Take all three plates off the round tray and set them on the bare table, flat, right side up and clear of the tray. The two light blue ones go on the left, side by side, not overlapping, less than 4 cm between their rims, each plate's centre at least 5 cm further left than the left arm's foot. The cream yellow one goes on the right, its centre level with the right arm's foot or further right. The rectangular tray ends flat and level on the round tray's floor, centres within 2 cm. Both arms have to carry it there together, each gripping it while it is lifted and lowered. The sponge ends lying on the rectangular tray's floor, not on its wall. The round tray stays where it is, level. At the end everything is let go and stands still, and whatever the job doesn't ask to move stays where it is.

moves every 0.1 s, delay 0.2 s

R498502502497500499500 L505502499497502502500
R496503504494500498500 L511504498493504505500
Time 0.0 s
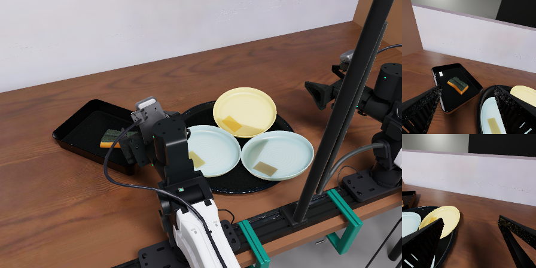C544 R579629442444507582581486557091 L472630400456511589588485545091

R493505508488500496493 L520503497488509510492
R490499510486500497493 L527498496485512515492
R487493513484500497489 L532493494483514520489
R485493516481500496492 L533494492482515522493
R483495519479500495488 L530496491480513523490
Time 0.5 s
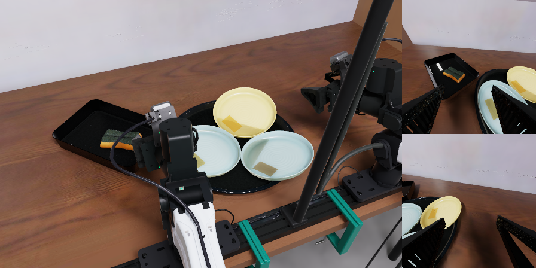C544 R577637444445529578580492560081 L483638399471530591595502530080

R481497519477500495492 L527499492479511523493
R480497519477500496489 L525501493479510524490
R478496519478500496492 L524500493480509523493
R477496519478499497488 L525499495481509521489
R476498519477498497492 L528498497482510518492
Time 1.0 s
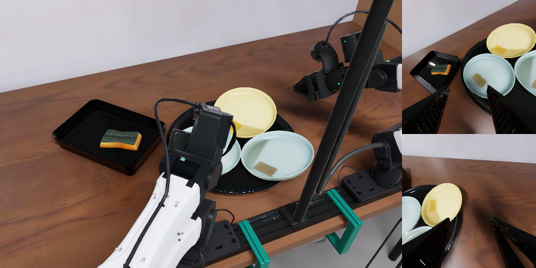C544 R572643451454568558581505558061 L502644394484559579591539489062

R475498520478498497488 L532500498481511516490
R475499521478499497492 L536502499481512516493
R477500520479499497490 L538506500480513515490
R478501520480500497493 L539511500479514514493
R479501517482500498491 L533517501479514513491
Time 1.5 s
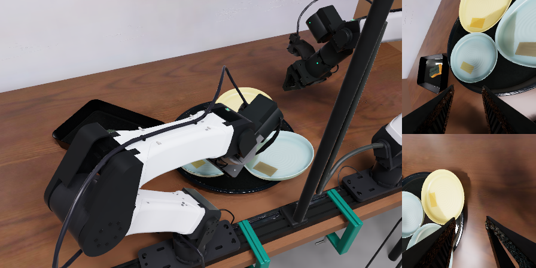C544 R566648456463588529582516555046 L514648392479576561573554458046

R481502516484500499494 L528521503479515512494
R484501513487500500494 L518520505481514511494
R486501512490500501500 L512518507484514509500
R488500509493500501500 L507513508488511506500
R490499508494500501500 L504509507491509505500
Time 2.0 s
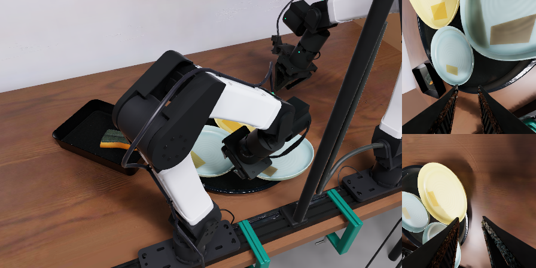C544 R561652459470595506583524550035 L522657392471586541554550432034

R492497506497500502500 L504503507495506502500
R492495507 L505500506498504500500
R494494506 L505497506
R494494507 L505497506
R494495507 L504497506
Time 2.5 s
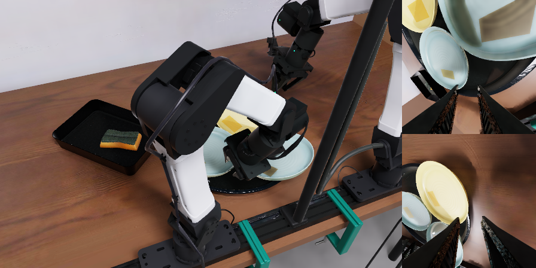C544 R560654460470596500583526549035 L522660392470588536546546424034

R496496505 L504497506
R498499502 L503498505
L502499503
hold
hold
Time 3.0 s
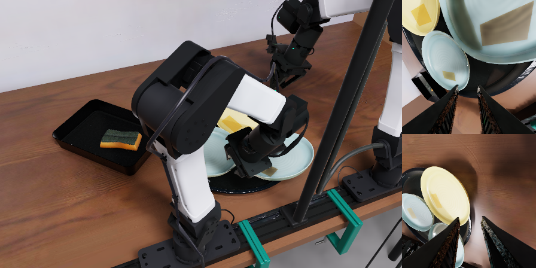C544 R559652461468595501583527549034 L523660394471588537546546424034

hold
R498507499 L498507503
R496515498499500500500 L495515506500500501500
R494525497 L489523506499500503500
R494533493497500499500 L483530502497501505500
R496533489496499498500 L481528498496501505500
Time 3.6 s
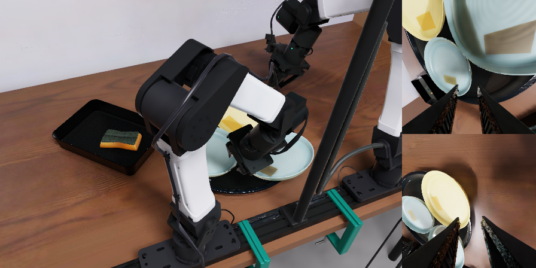C544 R557654464467594503583528549034 L524662398474588539549547426034

R496528486496499498500 L483523497496501505500
R497520487497499498489 L487516495497502504490
R498516488497499498489 L489513494497502504490
R500513489497499498495 L490510492497501504495
R501511489497499498500 L491508492497500503500
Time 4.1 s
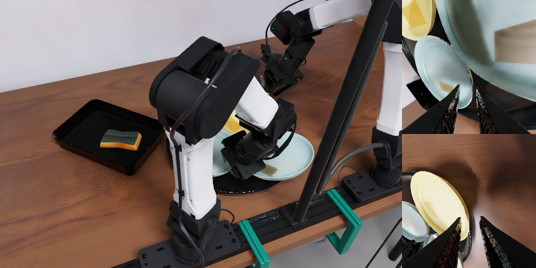C544 R555662463467594502583528548024 L521669401472588539547548426025

R501509490 L491507491497500503500
R501509490 L492506492498500503500
R501509490 L492506492498500502500
R501508490 L492506491498500502500
R501507492 L494504493
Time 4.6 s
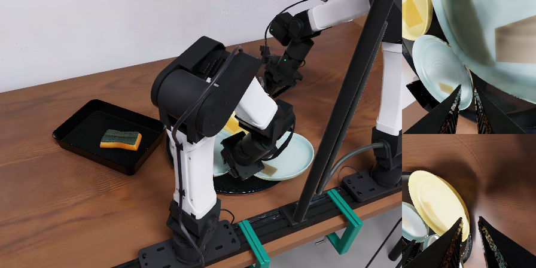C544 R555663463467595501583528547024 L521670400472588538547547425024

R501504495 L497501497
R501502497
hold
hold
hold
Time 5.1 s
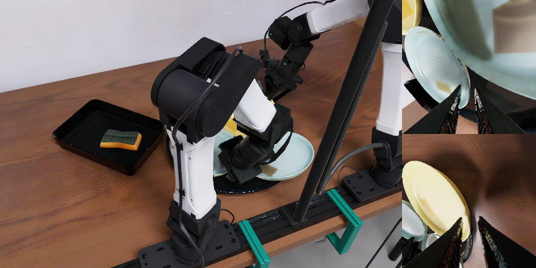C544 R555665460469595499583528548024 L519671398470588537546547424024

hold
hold
R500499501501500500476 L500498500500500500476
R500498501501500500476 L500498500500500500476
R500498501501500500493 L500497501500500500494
R501498501 L500497501
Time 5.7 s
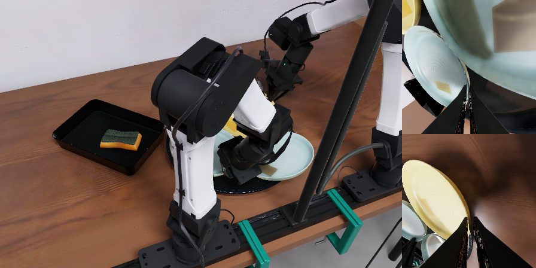C544 R555665460468595499583528548003 L519671398470588536546547424002

R501498501 L501498502
R501498501 L501498502
R501494501 L501494502
R501489502 L501489502
R502480503 L502480503
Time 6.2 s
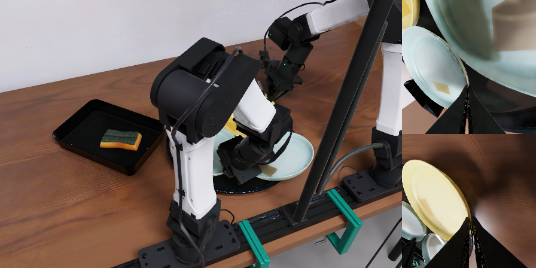C544 R555665460468595499583528548003 L519671398470588536545546424002

R501470506 L503473505
R499460511503500502498 L505468508504499498499
R497453515505500504498 L507465510504500497499
R495455517507500505498 L507468510504500497499
R495460515507500505498 L507473509504499498499
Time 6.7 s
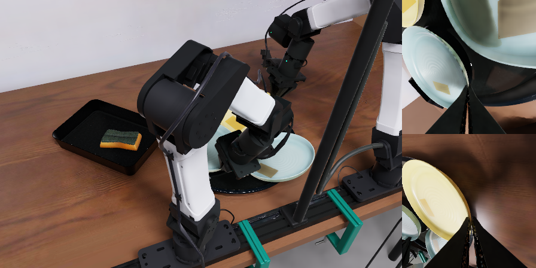C544 R557658459472596495584527546003 L518661396469589534545545423002

R497470512505500504498 L507483509503499498499
R498477511505500504498 L506490508503500498499
R498481511505500504498 L505493507503500498499
R498482510505499504498 L504493506503500499499
R498482510504499504498 L504494505
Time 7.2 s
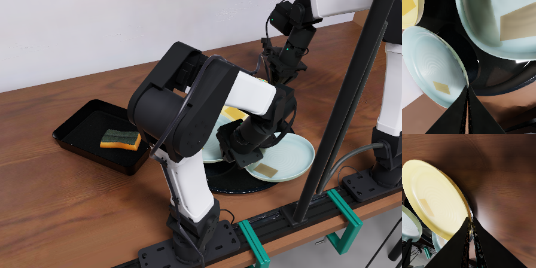C544 R556654460471596496584527547003 L518657397470589535545546423002

R498482510504499504498 L504494506
R497484508504500503498 L504495506
R497490503502500502498 L503496504
R498496500 L501498502
hold
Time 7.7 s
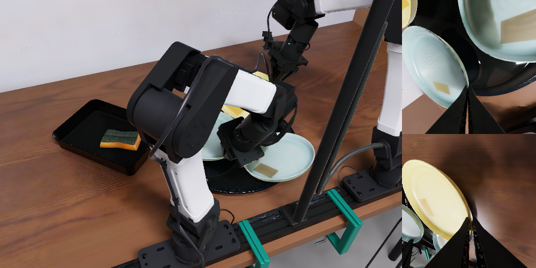C544 R556649462469595500583527548003 L519656398470588536545546424002

hold
hold
hold
hold
hold
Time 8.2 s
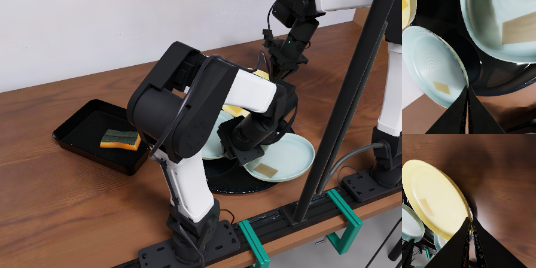C544 R556649462468595500583528548003 L519656398470588537545547424002

hold
R506502502 L490500499500498499499
R512503504499502501498 L480500497500497499499
R524504508498504501498 L461501494500495499499
R533506509497506501498 L446505488498495500499
R543508510496507501498 L434508484496495500499
R549510509495507501498 L431509483495496499499
R553512507494507501498 L430509482494498499499
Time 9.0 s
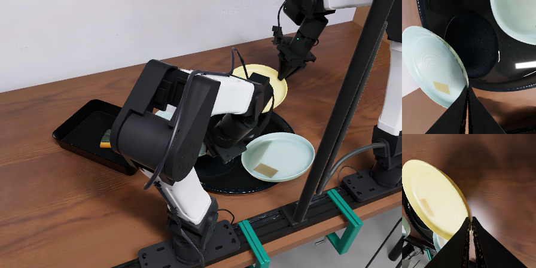C544 R565649468466594501586530540003 L502653398467587537557549434002

R553514507494506501498 L433511482493500499499
R552516507494506502498 L436512482493503498499
R551518508493506502498 L439513482492504497499
R550519510492506502498 L441512483493505496499
R549517513493506503498 L442512487494506494499
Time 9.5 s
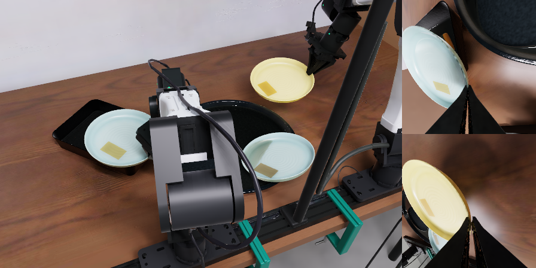C544 R589650474465594502591534525003 L467652393460587530569550448002

R547516515495505503498 L442509492496506494499
R544518514496505503498 L439503499499505494499
R535525511496504503498 L438501500501504495499
R527531508495504503498 L436501500502502495499
R516534503495503502498 L437503499503501495499
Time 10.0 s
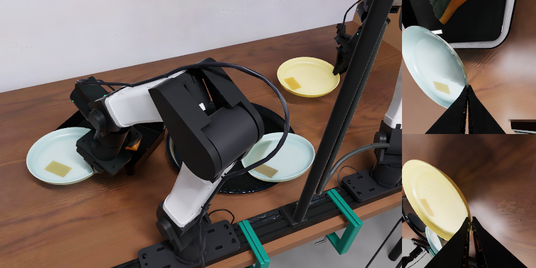C544 R610655481463593502592537511003 L438655385461590518577543452002

R507534501496503502498 L437505500503500496499
R501531499497501502498 L448514501504499496499
R498532493495501502498 L457523502504499497499
R496534488493500502498 L478531504504501496499
R496533487493500502498 L492534505503501496499
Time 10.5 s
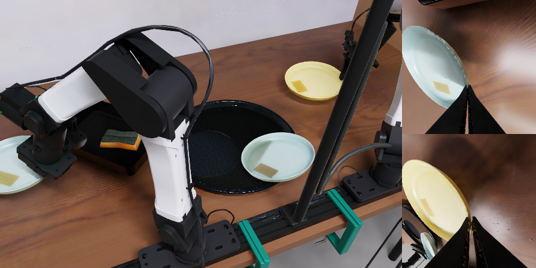C544 R615662485462592504592538508003 L411658382462591514582541460002

R497529487494500502498 L501531506503503496499
R497527487494500502498 L505530505503503496499
R497523487494500502498 L510530502503503494499
R497520488494500502498 L514530501502503494499
R497518488494500502498 L514523501502503494499
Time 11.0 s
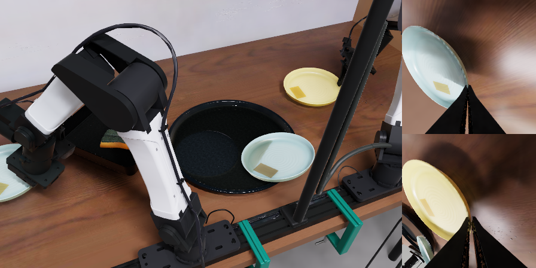C544 R615668484462592503592538507003 L406667383460590515582543461002

R497517488495500502498 L513518501502503494499
R497517488495500501498 L512515501502503494499
R497517488495500501498 L512514501502503495499
R498514490495500501498 L512514501502503495499
R499509494497500501498 L512514501502503495499
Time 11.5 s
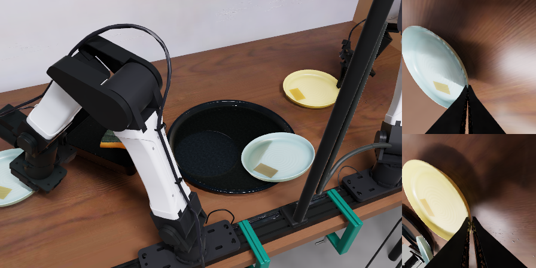C544 R614670483461592501592539507003 L406668383461591515582542461002

R499503498 L510512501502503495499
R500502498 L506507501502502497499
L502502501
hold
hold
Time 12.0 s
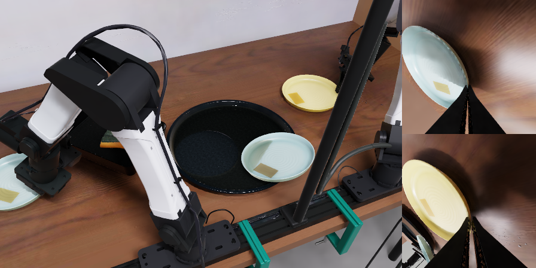C544 R614672481459591499591541505003 L409672383465592517583539460002

hold
hold
R501499500500500499517 L500499500500500500518
R501498501501500499517 L500498501500500501518
R502491503503500499517 L498491501501500503516
R502484505505500498506 L496485502502500504505
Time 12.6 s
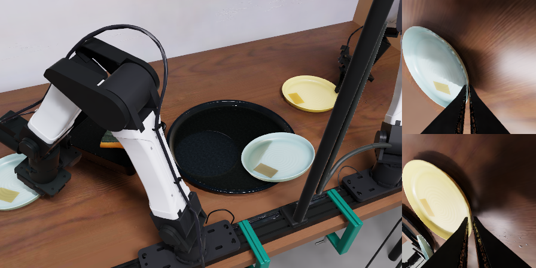C544 R614672481459591498591541505018 L409672384465592518583539460019

R503472509509500497512 L493472503503500507512
R503460512512500497510 L490459504504500511510
R502452511517496497506 L497448503503495505500
R500451507519492497500 L506445502501491497500
R492453499520487497500 L522449505501486493500
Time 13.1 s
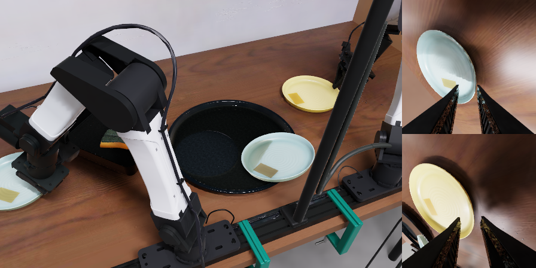C544 R614666483461592505592539509032 L409664384462590520581543461033

R485455494521483498500 L532451509502482494500
R476459489523481499500 L550465510501479491500
R467463487524480499500 L556476509500476490500
R462468483523479500500 L560484508500474489500
R461472481522479500500 L565490506499473487500
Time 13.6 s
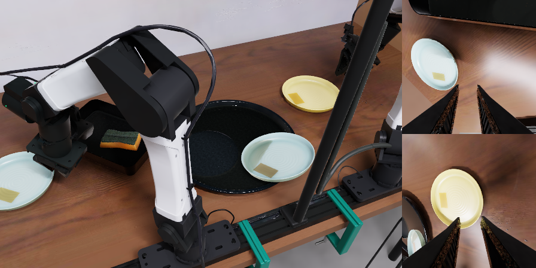C544 R609653480461590521589531534033 L429653385480597512594522473033

R462476481522480500505 L569494504498473485500
R462477480521481500505 L570495504499473484500
R465478481520482500500 L571495506500472484500
R467479483518483500500 L573495507500472483500
R472481485516485500500 L575495508500472482500
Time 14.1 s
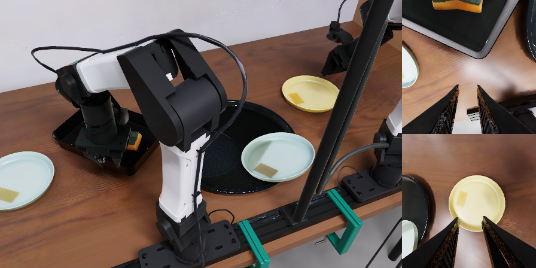C544 R595647472456583534577517561037 L458651387501600504600499498033

R474483486515487500500 L576496507499472481500
R478484488513489500500 L577496506498472480500
R481485489511491500500 L579495506498472479500
R485486492510493501500 L580495505497472478500
R488487494508494501500 L580495505496471477500
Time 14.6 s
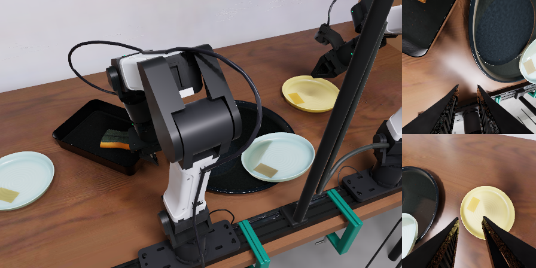C544 R586644467451578539567505574037 L489652389524597505594475522033

R492488496506496501500 L574499505495472478500
R493489498505497501500 L569503503493473478500
R494489499504497501500 L556509501492476481500
R495489499504498501500 L545513499491478483500
R495489499504498501500 L530513498491482487500
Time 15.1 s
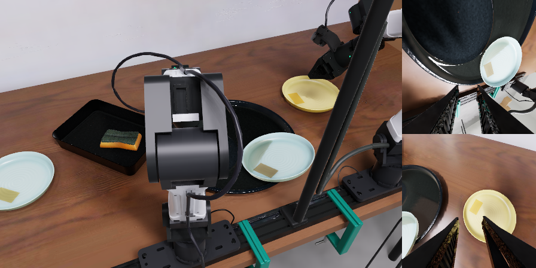C544 R584643466449576541564502577037 L519654393547587515577452542033

R495489499504498501500 L521511497491486491500
R496491499503498501500 L511506497493490495500
R498495500 L506503497494494497500
R499497500 L502502497496496499500
R499498500 L502501498
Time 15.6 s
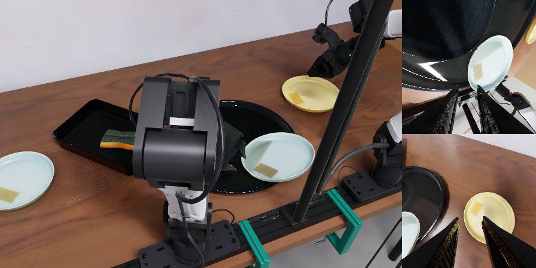C544 R583641466448574542563500578037 L527658393555582517563447557033

L501501498
hold
hold
hold
hold
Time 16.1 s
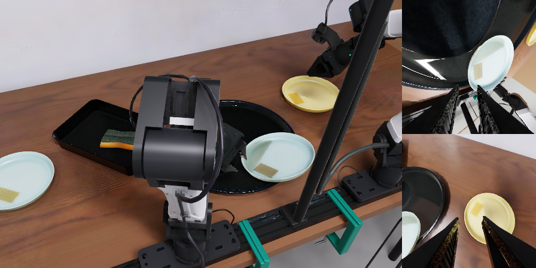C544 R583641465448574542562500578037 L527659392555582516561447559033

hold
hold
L506507500499501501500
L513514500
L516522500497500501500
L515527499495498502500
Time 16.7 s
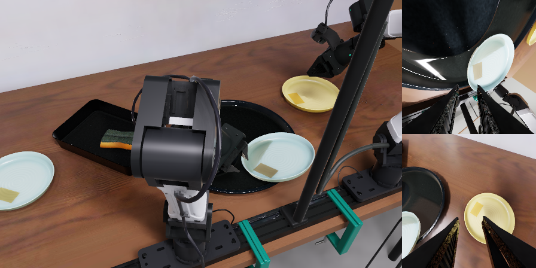C544 R583641465448574542562500578037 L530660393555582517563446556033

L511524500495497502500
L507519500496497501500
L503514500497497501491
L502511500497498501491
L500507499498499501495
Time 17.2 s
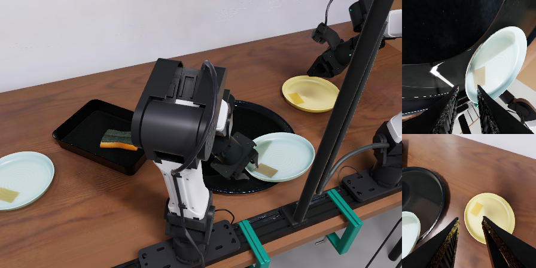C544 R583641465448574542562500578037 L535668393555582515562447558027

L499505500
L499503500
L499503501
L499503500
L499503500
L499502500
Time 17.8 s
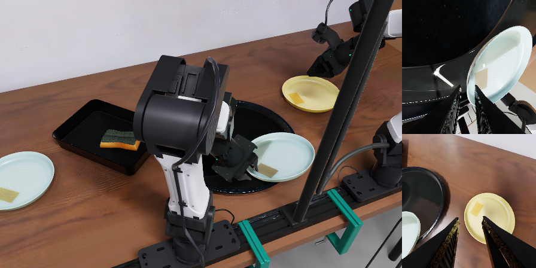C544 R583641465448574542562500578037 L536669393555582515562448559024

hold
hold
hold
hold
L500499500500500500476
L500498501500500500476
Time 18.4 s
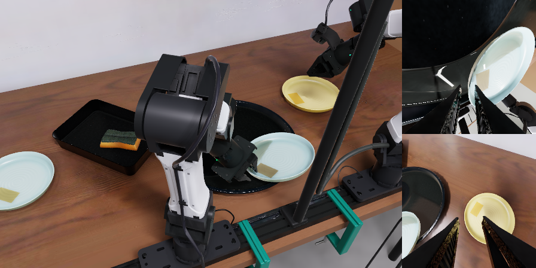C544 R583641465448574542562500578037 L535669393554583514563449559024

L500498501500500500495
hold
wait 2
L501494500
L502489500
L503479501
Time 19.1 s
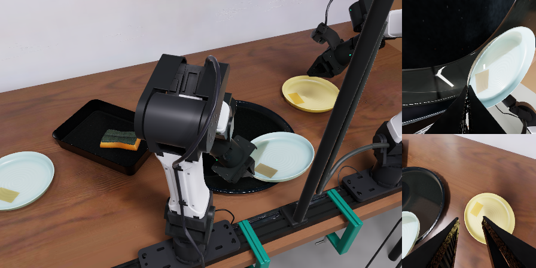C544 R583641465448574542562500578037 L535669393554583514563449559003

L505471503
L507463507505499498498
L509459511506500497498
L508462511506500497498
L508468510505500497498
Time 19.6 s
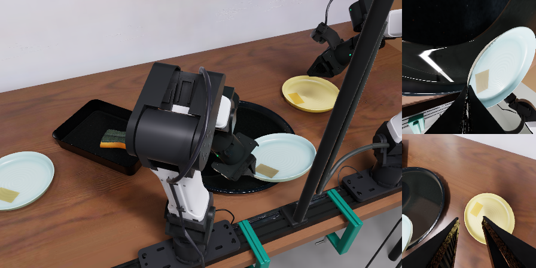C544 R583641466448574542562500578037 L535662390552585510564454561003

L507477508505500497498
L506484508505500497498
L505487508504500498498
L505488507504500498498
L505488507504500498498
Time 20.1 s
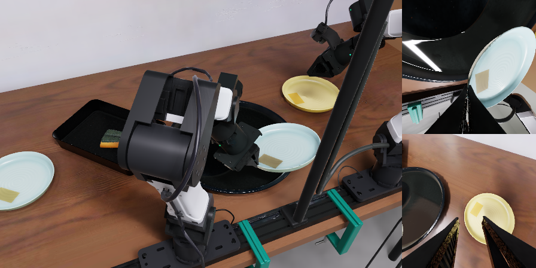C544 R583641466448574542562500578037 L536657390552585511563453561003

L505488508504500497498
L504490507504500498498
L503493504503500498498
L502496502
L501498501
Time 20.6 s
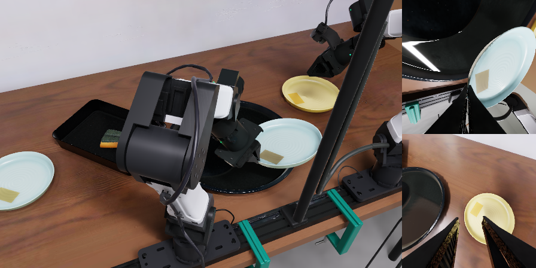C544 R583641466448574542562500578037 L537655392553584514563450560003

hold
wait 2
L490500500499497500498
L479499501499493501498
L459499502499487503498
L444499503499483505498
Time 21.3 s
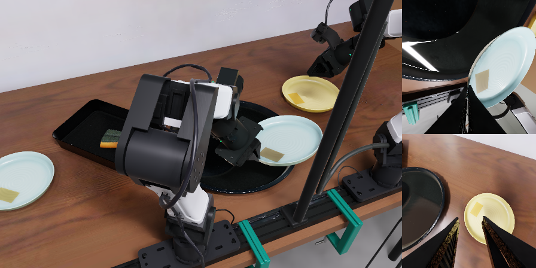C544 R583641466448574542562500578037 L535653392553583516560450562003

L432501502499480506498
L427501501499479507498
L424500497500480508498
L423499494500480509498
L424499487501481510498
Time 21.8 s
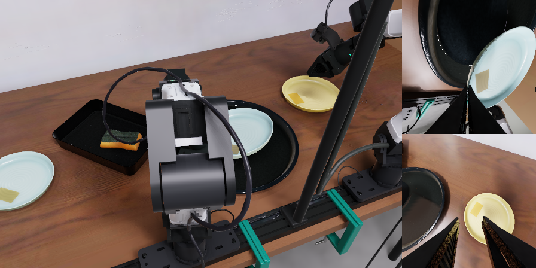C544 R583641466448574542562500578037 L507652393541586529536455582003

L425500480499481510498
L428501470498481509498
L431502463497482509498
L438504453496482508498
L444505446495482507498
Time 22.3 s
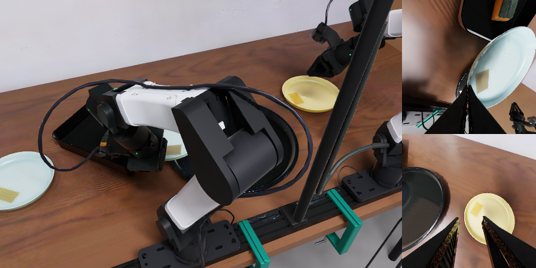C544 R583641466448574542562500578037 L473650384516589543503456590003

L450506440495482507498
L454506438494482506498
L459510439495483505498
L462513441495483504498
L471526454496485503498
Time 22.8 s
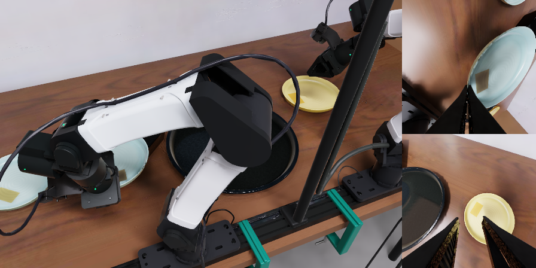C544 R583641466448574542562500578037 L452651363494591541477459588003

L480536466496486503498
L496543481498489499498
L512547491499490493498
L517542496500493491498
L516537497500495492498
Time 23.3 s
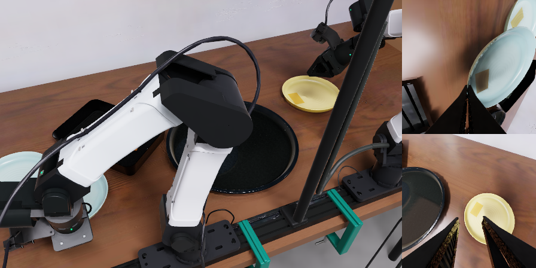C544 R583641466448574542562500578037 L439661350476590536466457584003

L516531498500497492498
L516527498500497492498
L515521498500498493498
L515516498499498493498
L515513498499498494498
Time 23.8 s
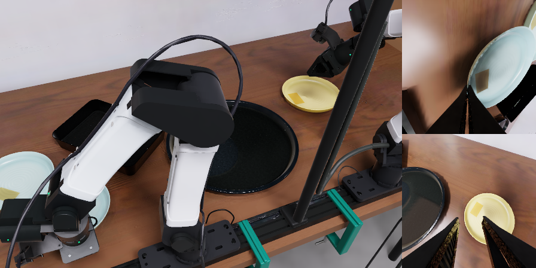C544 R583641466448574542562500578037 L439669350476590536463458583003

L515512497499498494498
L515512498499498494498
L514512498499498494498
L511509498500499495498
L507506498500499497498
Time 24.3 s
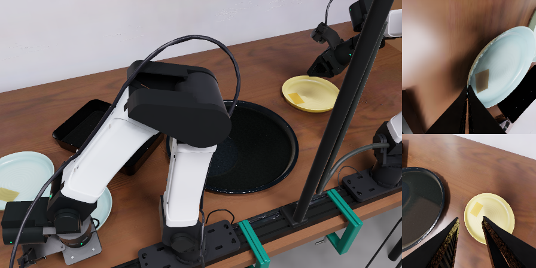C544 R583641466448574542562500578037 L441671350478591535461459582003

L504503499
L503503499
L503502499
L502502499
L502502499
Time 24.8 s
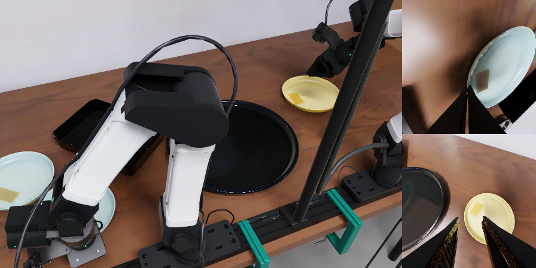C544 R583641466448574542562500578037 L443672350480591536458459581003

L502502499
L501501499
L501501500
hold
R490501498 L500499500499501500517
R479502495499499500500 L499497500499501501517
R461504491498499501500 L494490500499501505516
R450507487497500501500 L489483500499500509505
R440511483495501501500 L483469499498500516512
R438517482493503500500 L479460499498500521510
R437522483491505499500 L483453505497506515505
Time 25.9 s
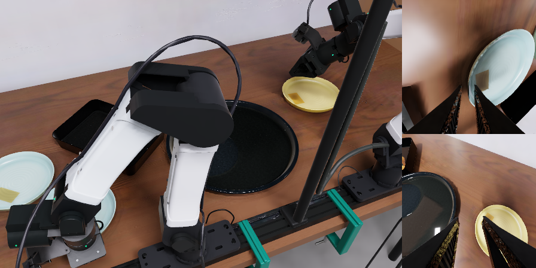C544 R563638461441571539554499584037 L441669348474591533461459583028

R436520486492505498500 L490452512496512506500
R434514489494506499500 L483454531494518502500
R434512491495505499500 L471455546492522505500
R434513491495505499500 L471470559492523502500
R433514491496505499500 L474483563492521499500
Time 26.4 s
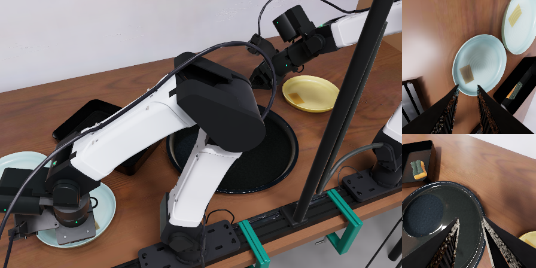C544 R531643451439574529548506588037 L437654357475591532481463591033

R431514490496504499500 L474489566491520497500
R431514490496503499500 L474489567491520498500
R431515490497503499500 L473488569492520499505
R432518489496503499500 L473489570493520499505
R436524491497502498500 L474491566494520499500
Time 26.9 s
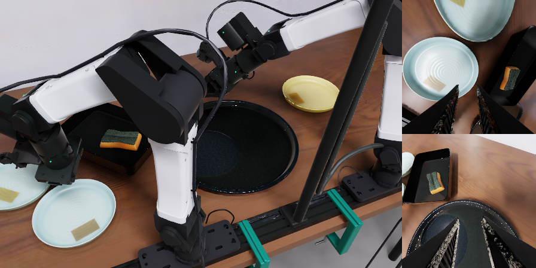C544 R499645444437574523545511589037 L430653384494597525514476596035

R440528495497502498500 L476493563495520500500
R452533501497502497500 L481496553496517501500
R462536504498502497500 L484499546497516502500
R476534507498502497500 L489502532498512501500
R485532507499502497500 L492505522499509502500
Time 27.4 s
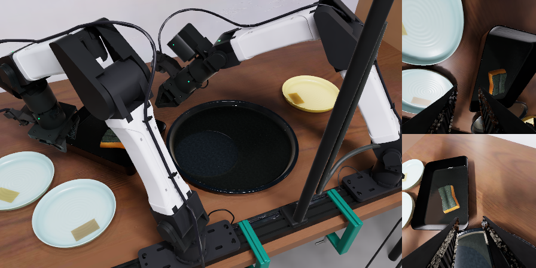C544 R473651440435574519542514590037 L422654407505599515537484591037

R493525505499502497500 L495500513500505502500
R498519504499502497500 L496495510501503502500
R501516503499502497500 L495491510502502503500
R501516502500502497500 L496491510503501502500
R502517502500502497500 L497492509502501502500
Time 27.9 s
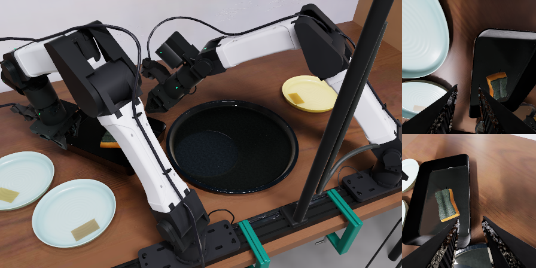C544 R469655442435574518542515589037 L421657410507599512544486589037

R502517502499502497500 L497492510503501502500
R502516502500501497500 L498494508
R502510502 L499497505
R501504502 L500498502
L500498502
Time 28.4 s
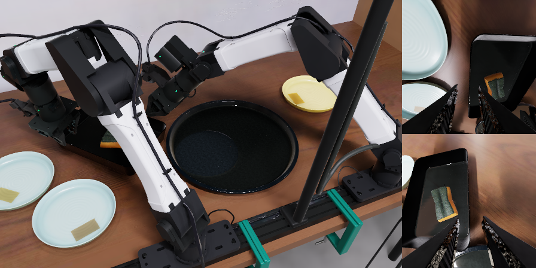C544 R470659442437576518544515589037 L420656412505599514545486588037

hold
hold
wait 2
R496506497500501501500 L504508500
R491511494 L507517499500501499500
R487521496 L510527499
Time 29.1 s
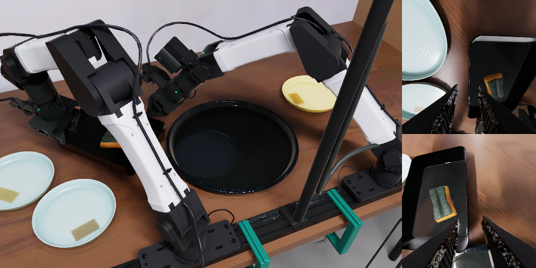C544 R469659442437575519544514589037 L420656413504599514545486588037

R484526499 L511533498498501497500
R484521503 L509530498498500497500
R487513504 L509528497498500497500
R490505503500501502490 L508522496498500497490
R492501502500501502490 L508518496498499497490
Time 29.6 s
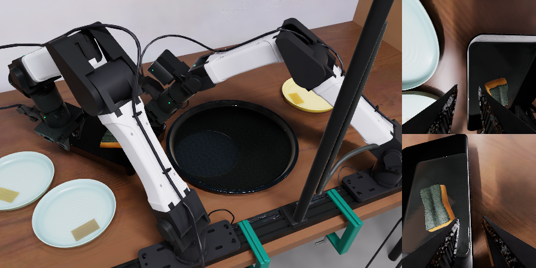C544 R464668442438576519544514589037 L421664414504599515547485587037

R494499501500501501495 L507514496498499497495
R496499500 L507512495498499497500
R498499500 L507511495498499497500
L507510495498499498500
L507510495
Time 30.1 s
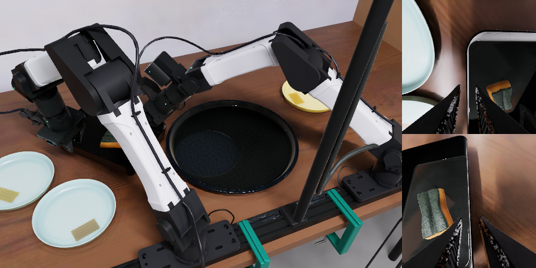C544 R462669443437575520545514588028 L421666414504599515547485587028

L507510495498499497500
L504507496
R500502498 L502505497
R500502499 L502503498
L501501499
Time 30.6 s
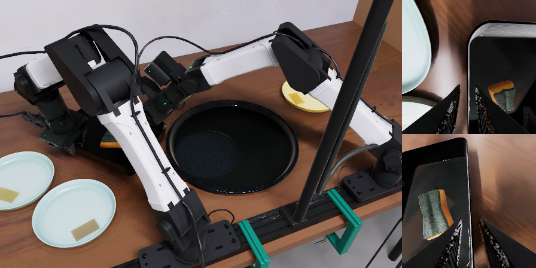C544 R462668443437575520545514588028 L423668414506599513546486587028

hold
hold
hold
R500499500500500500472 L500499500501500500472
R500498500499500500472 L500498499500500500472
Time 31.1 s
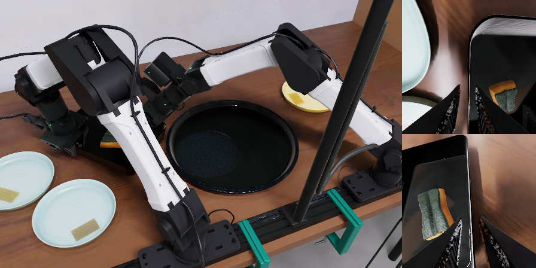C544 R462669442437575520545514588028 L423668413506599513546486588028

R500498500499500500491 L500498500500500500493
R499498499 L500498499
R499498499 L499498499
R499498499
R499494499 L499494499
R499490499 L499490500
R500482499 L498482500
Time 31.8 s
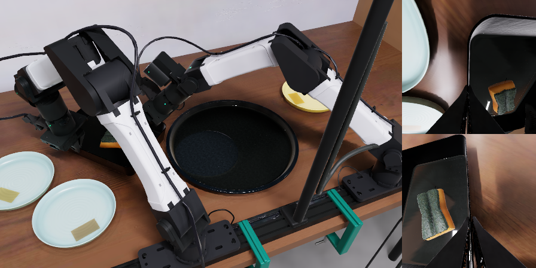C544 R462669443438576520546515588002 L423668413506599514546485588002

R499474500 L498473501
R499466501 L497465503
R498459503503500503499 L496459505503501503499
R498457506505501504499 L494457508505502504499
R498455508507501504499 L494457511507502505499
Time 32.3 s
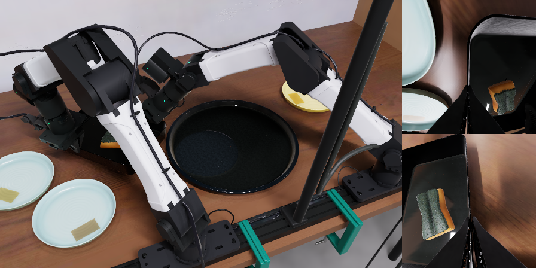C544 R463666440440579514545519587002 L424666411509599508544489589002

R497459509508501505499 L494461512507502505499
R497463509508501505499 L495465511507501505499
R498465509508500505499 L494467511507501505499
R498466509508500505499 L495469511507501505499
R498466509508500504499 L495469511507502505499
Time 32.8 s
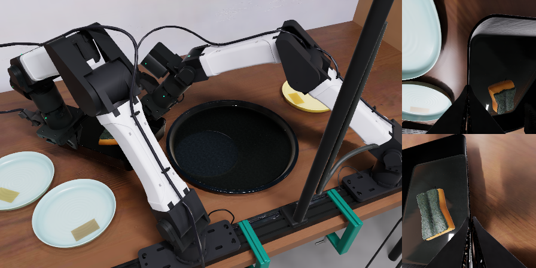C544 R463664440440579514546520587002 L424662411510599507544489589002

R498467509508500504499 L495470511507501505499
R498469509508500504499 L496473510507501505499
R498476507507500503499 L496479508506501504499
R499487504504500502499 L497489505503501503499
R499498501 L498498502
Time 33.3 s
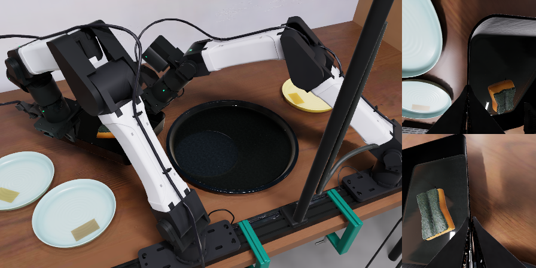C544 R462656442438576519546516587002 L423655413507599513545485588002

R500503499 L498503499
R500503499 L499503499
R500503499 L499503499
R500503499 L499503499
R500503499 L500503499
R500503499 L500503499
R500503499 L500503499
R500503499 L500503499
R500503499 L500503499
R508503498 L509503498
R517503498 L517503498
R533502496 L535503495
R544498494 L545500493
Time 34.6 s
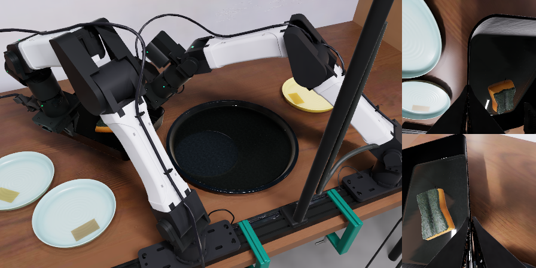C544 R465656443437575520547516587002 L426655414506599514547485587002

R555495494 L556497492
R561495495501498498499 L564497492
R566497494500498498499 L569500492500498498499
R567499493500498498499 L570502491499498497499
R567501492 L570504491499498497499
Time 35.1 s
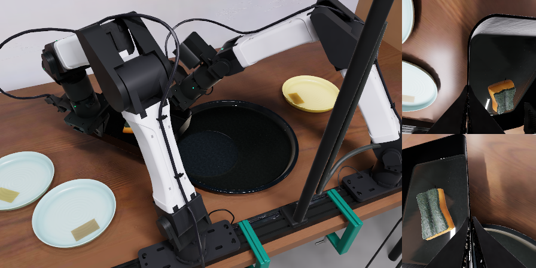C544 R486655442437575521547515587002 L447654413506599515547484587002

R567502492500498498499 L570504491499498497499
R566503492500497498499 L569505490499497497499
R565503491499497498499 L569505490499497497499
R564504491499497498499 L569506489498497497499
R564505490499497499499 L569507489498497497499
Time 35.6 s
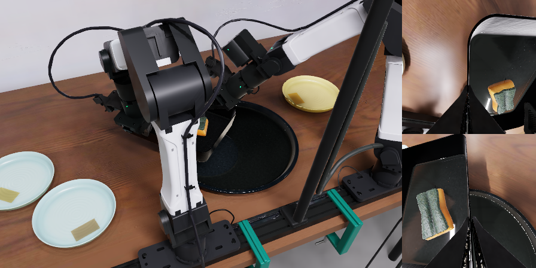C544 R515653441438575522548513587002 L475653412507598516548482586002

R560506490499497499499 L565508489498497497499
R556507490499496498499 L561509488497497497499
R542516491498496498499 L548518489497496497499
R531526491498496499499 L536528490496496497499
R516532491497496499499 L521534489496497497499
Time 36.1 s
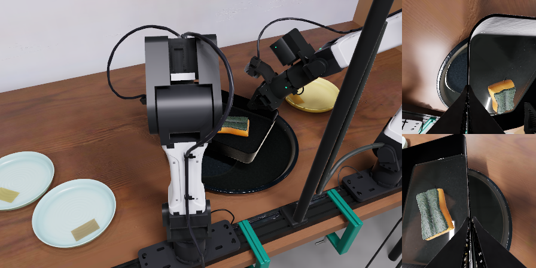C544 R541653440439575524548512587002 L501653411508598517548481586002

R508533490496497498499 L512535489495497497499
R503533490496497498499 L507534490494498497499
R502533490495497498499 L505534489493498497499
R502530489495497497499 L505530489493498497499
R501527489495497497499 L505527489494498496499
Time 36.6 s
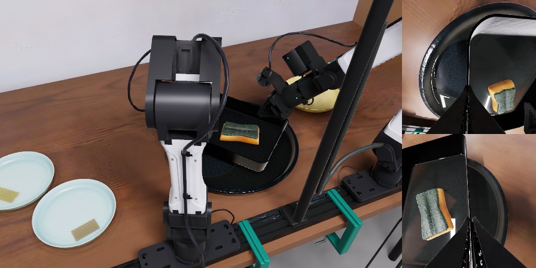C544 R544662440438574526548510587002 L505662412506598519548480586002

R501520489495497498499 L505521489494498496499
R501516489495497498499 L505517489494498496499
R501513489495497498499 L504514490495498497499
R501513489495497498499 L504514490495498497499
R501513489495497498499 L504514490495498497499
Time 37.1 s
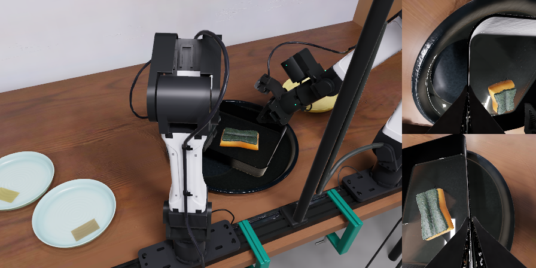C544 R544665440438574525548511587002 L505666411506598518547481586002

R501512489495497498499 L504513490495498497499
R501510491496498498499 L504511491495499497499
R500506493498498499499 L502507494497499498499
R500505493498498499499 L502507494497499498499
R500505493 L502506494497499498499
R500504494 L502506494497499498499
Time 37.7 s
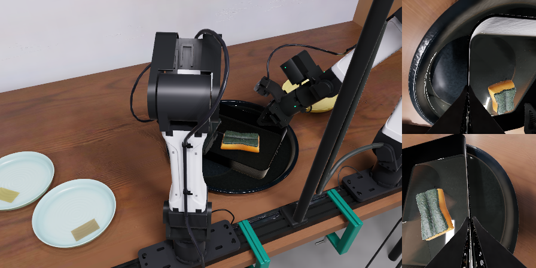C544 R545667439439576523547511587002 L506668410507598517546482587002

R500504494 L502505494
R500502495 L501504495
R500502495 L501504495
R500502495 L501504495
R500502495 L501504495
R500502495 L501504495
R500502495 L501504495
R500502495 L501504495
R500502495 L501504495
R500502495 L501504495
R500502495 L501504495
R500501495499498500540 L501503496499500499540
R499500496499498501540 L501502496499500499540
R499493502499502503530 L500495500502500499535
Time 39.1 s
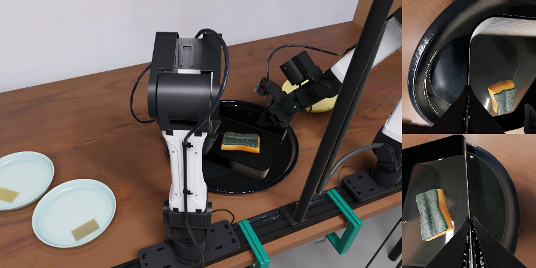C544 R544668437439576520543510590028 L506669409509598515545483587029

R501487510500507504507 L498487506506500500513
R500476513502508507500 L497476510511501501506
R498465516505508510500 L497465514515501501500
R497456517507508512500 L496456516519501501500
R498454517507509513500 L496453516520501501500
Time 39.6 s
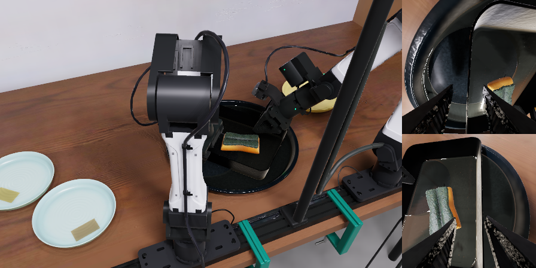C544 R542664436435573521538508592046 L507665410511597520544477587053

R504453512504509510500 L495451506515500502500
R511454507500509506500 L494452497509500502500
R522459499498509504500 L492457486507500503500
R525457498500509506500 L491459482508501502500
R526462498501509507500 L491468476508501503495
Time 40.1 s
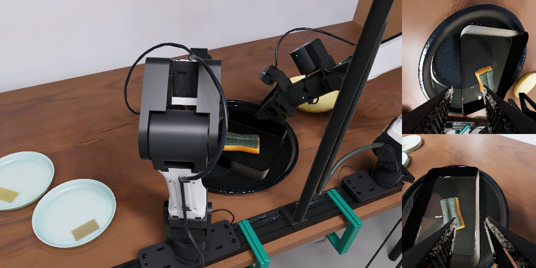C544 R545651433431568524538506593046 L507651408512594531544467583053

R528474497500509506500 L491477476507501503495
R526487498498509504500 L491486479505501503500
R522494500497509503500 L491493482503501503500
R515495505497509502500 L491495490502501503500
R511496507496509502500 L492496495502501503500
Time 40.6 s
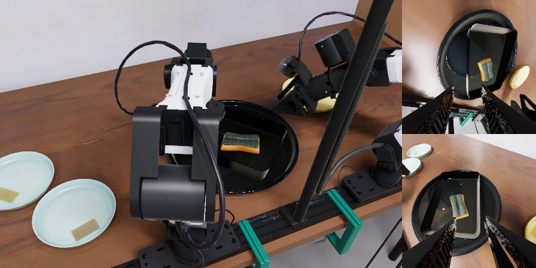C544 R553642428428564526537503593046 L507643398513592536544462582048

R508497509496509502500 L492496499502501504500
R508497510496509502500 L493496499502501504500
R508497510496510502500 L493496499502501504500
R508497510496510502500 L493496499503501504500
R506497507497508502500 L494496500503501503500
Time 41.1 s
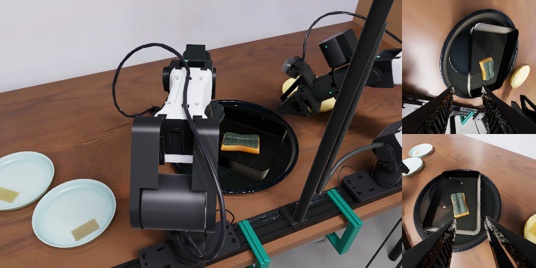C544 R554642428428564527537503593046 L507643397513593535543463582048

R504498506497507501500 L494498500502501503500
R502499504498505501500 L495500500
R502500503499503500500 L497501500
R501499503
hold
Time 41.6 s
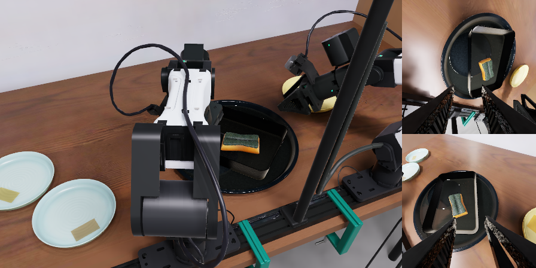C544 R555641429428564529543507590046 L505642397512592538546461580048

hold
hold
hold
hold
hold
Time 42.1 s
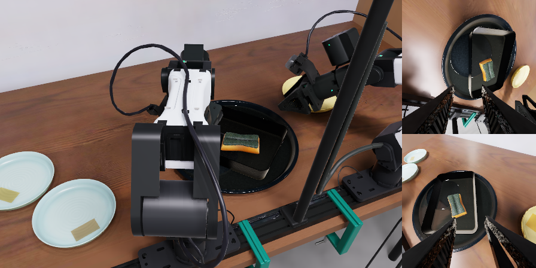C544 R556641430429564530544507590046 L505642397511592538546462580048

hold
hold
hold
hold
hold
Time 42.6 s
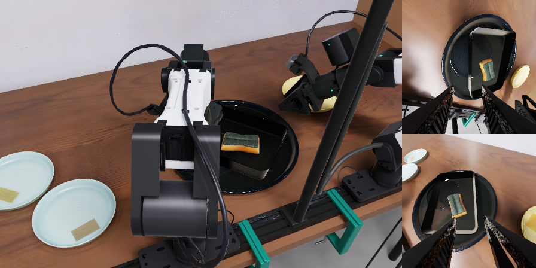C544 R556641430429564530544507590046 L505642397511592537546462580048

hold
hold
hold
hold
hold
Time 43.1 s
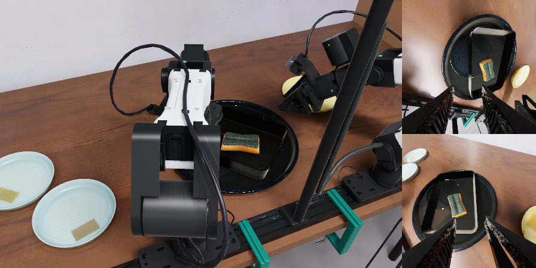C544 R556642430429564530544507590046 L505642397511592537546462580048

done
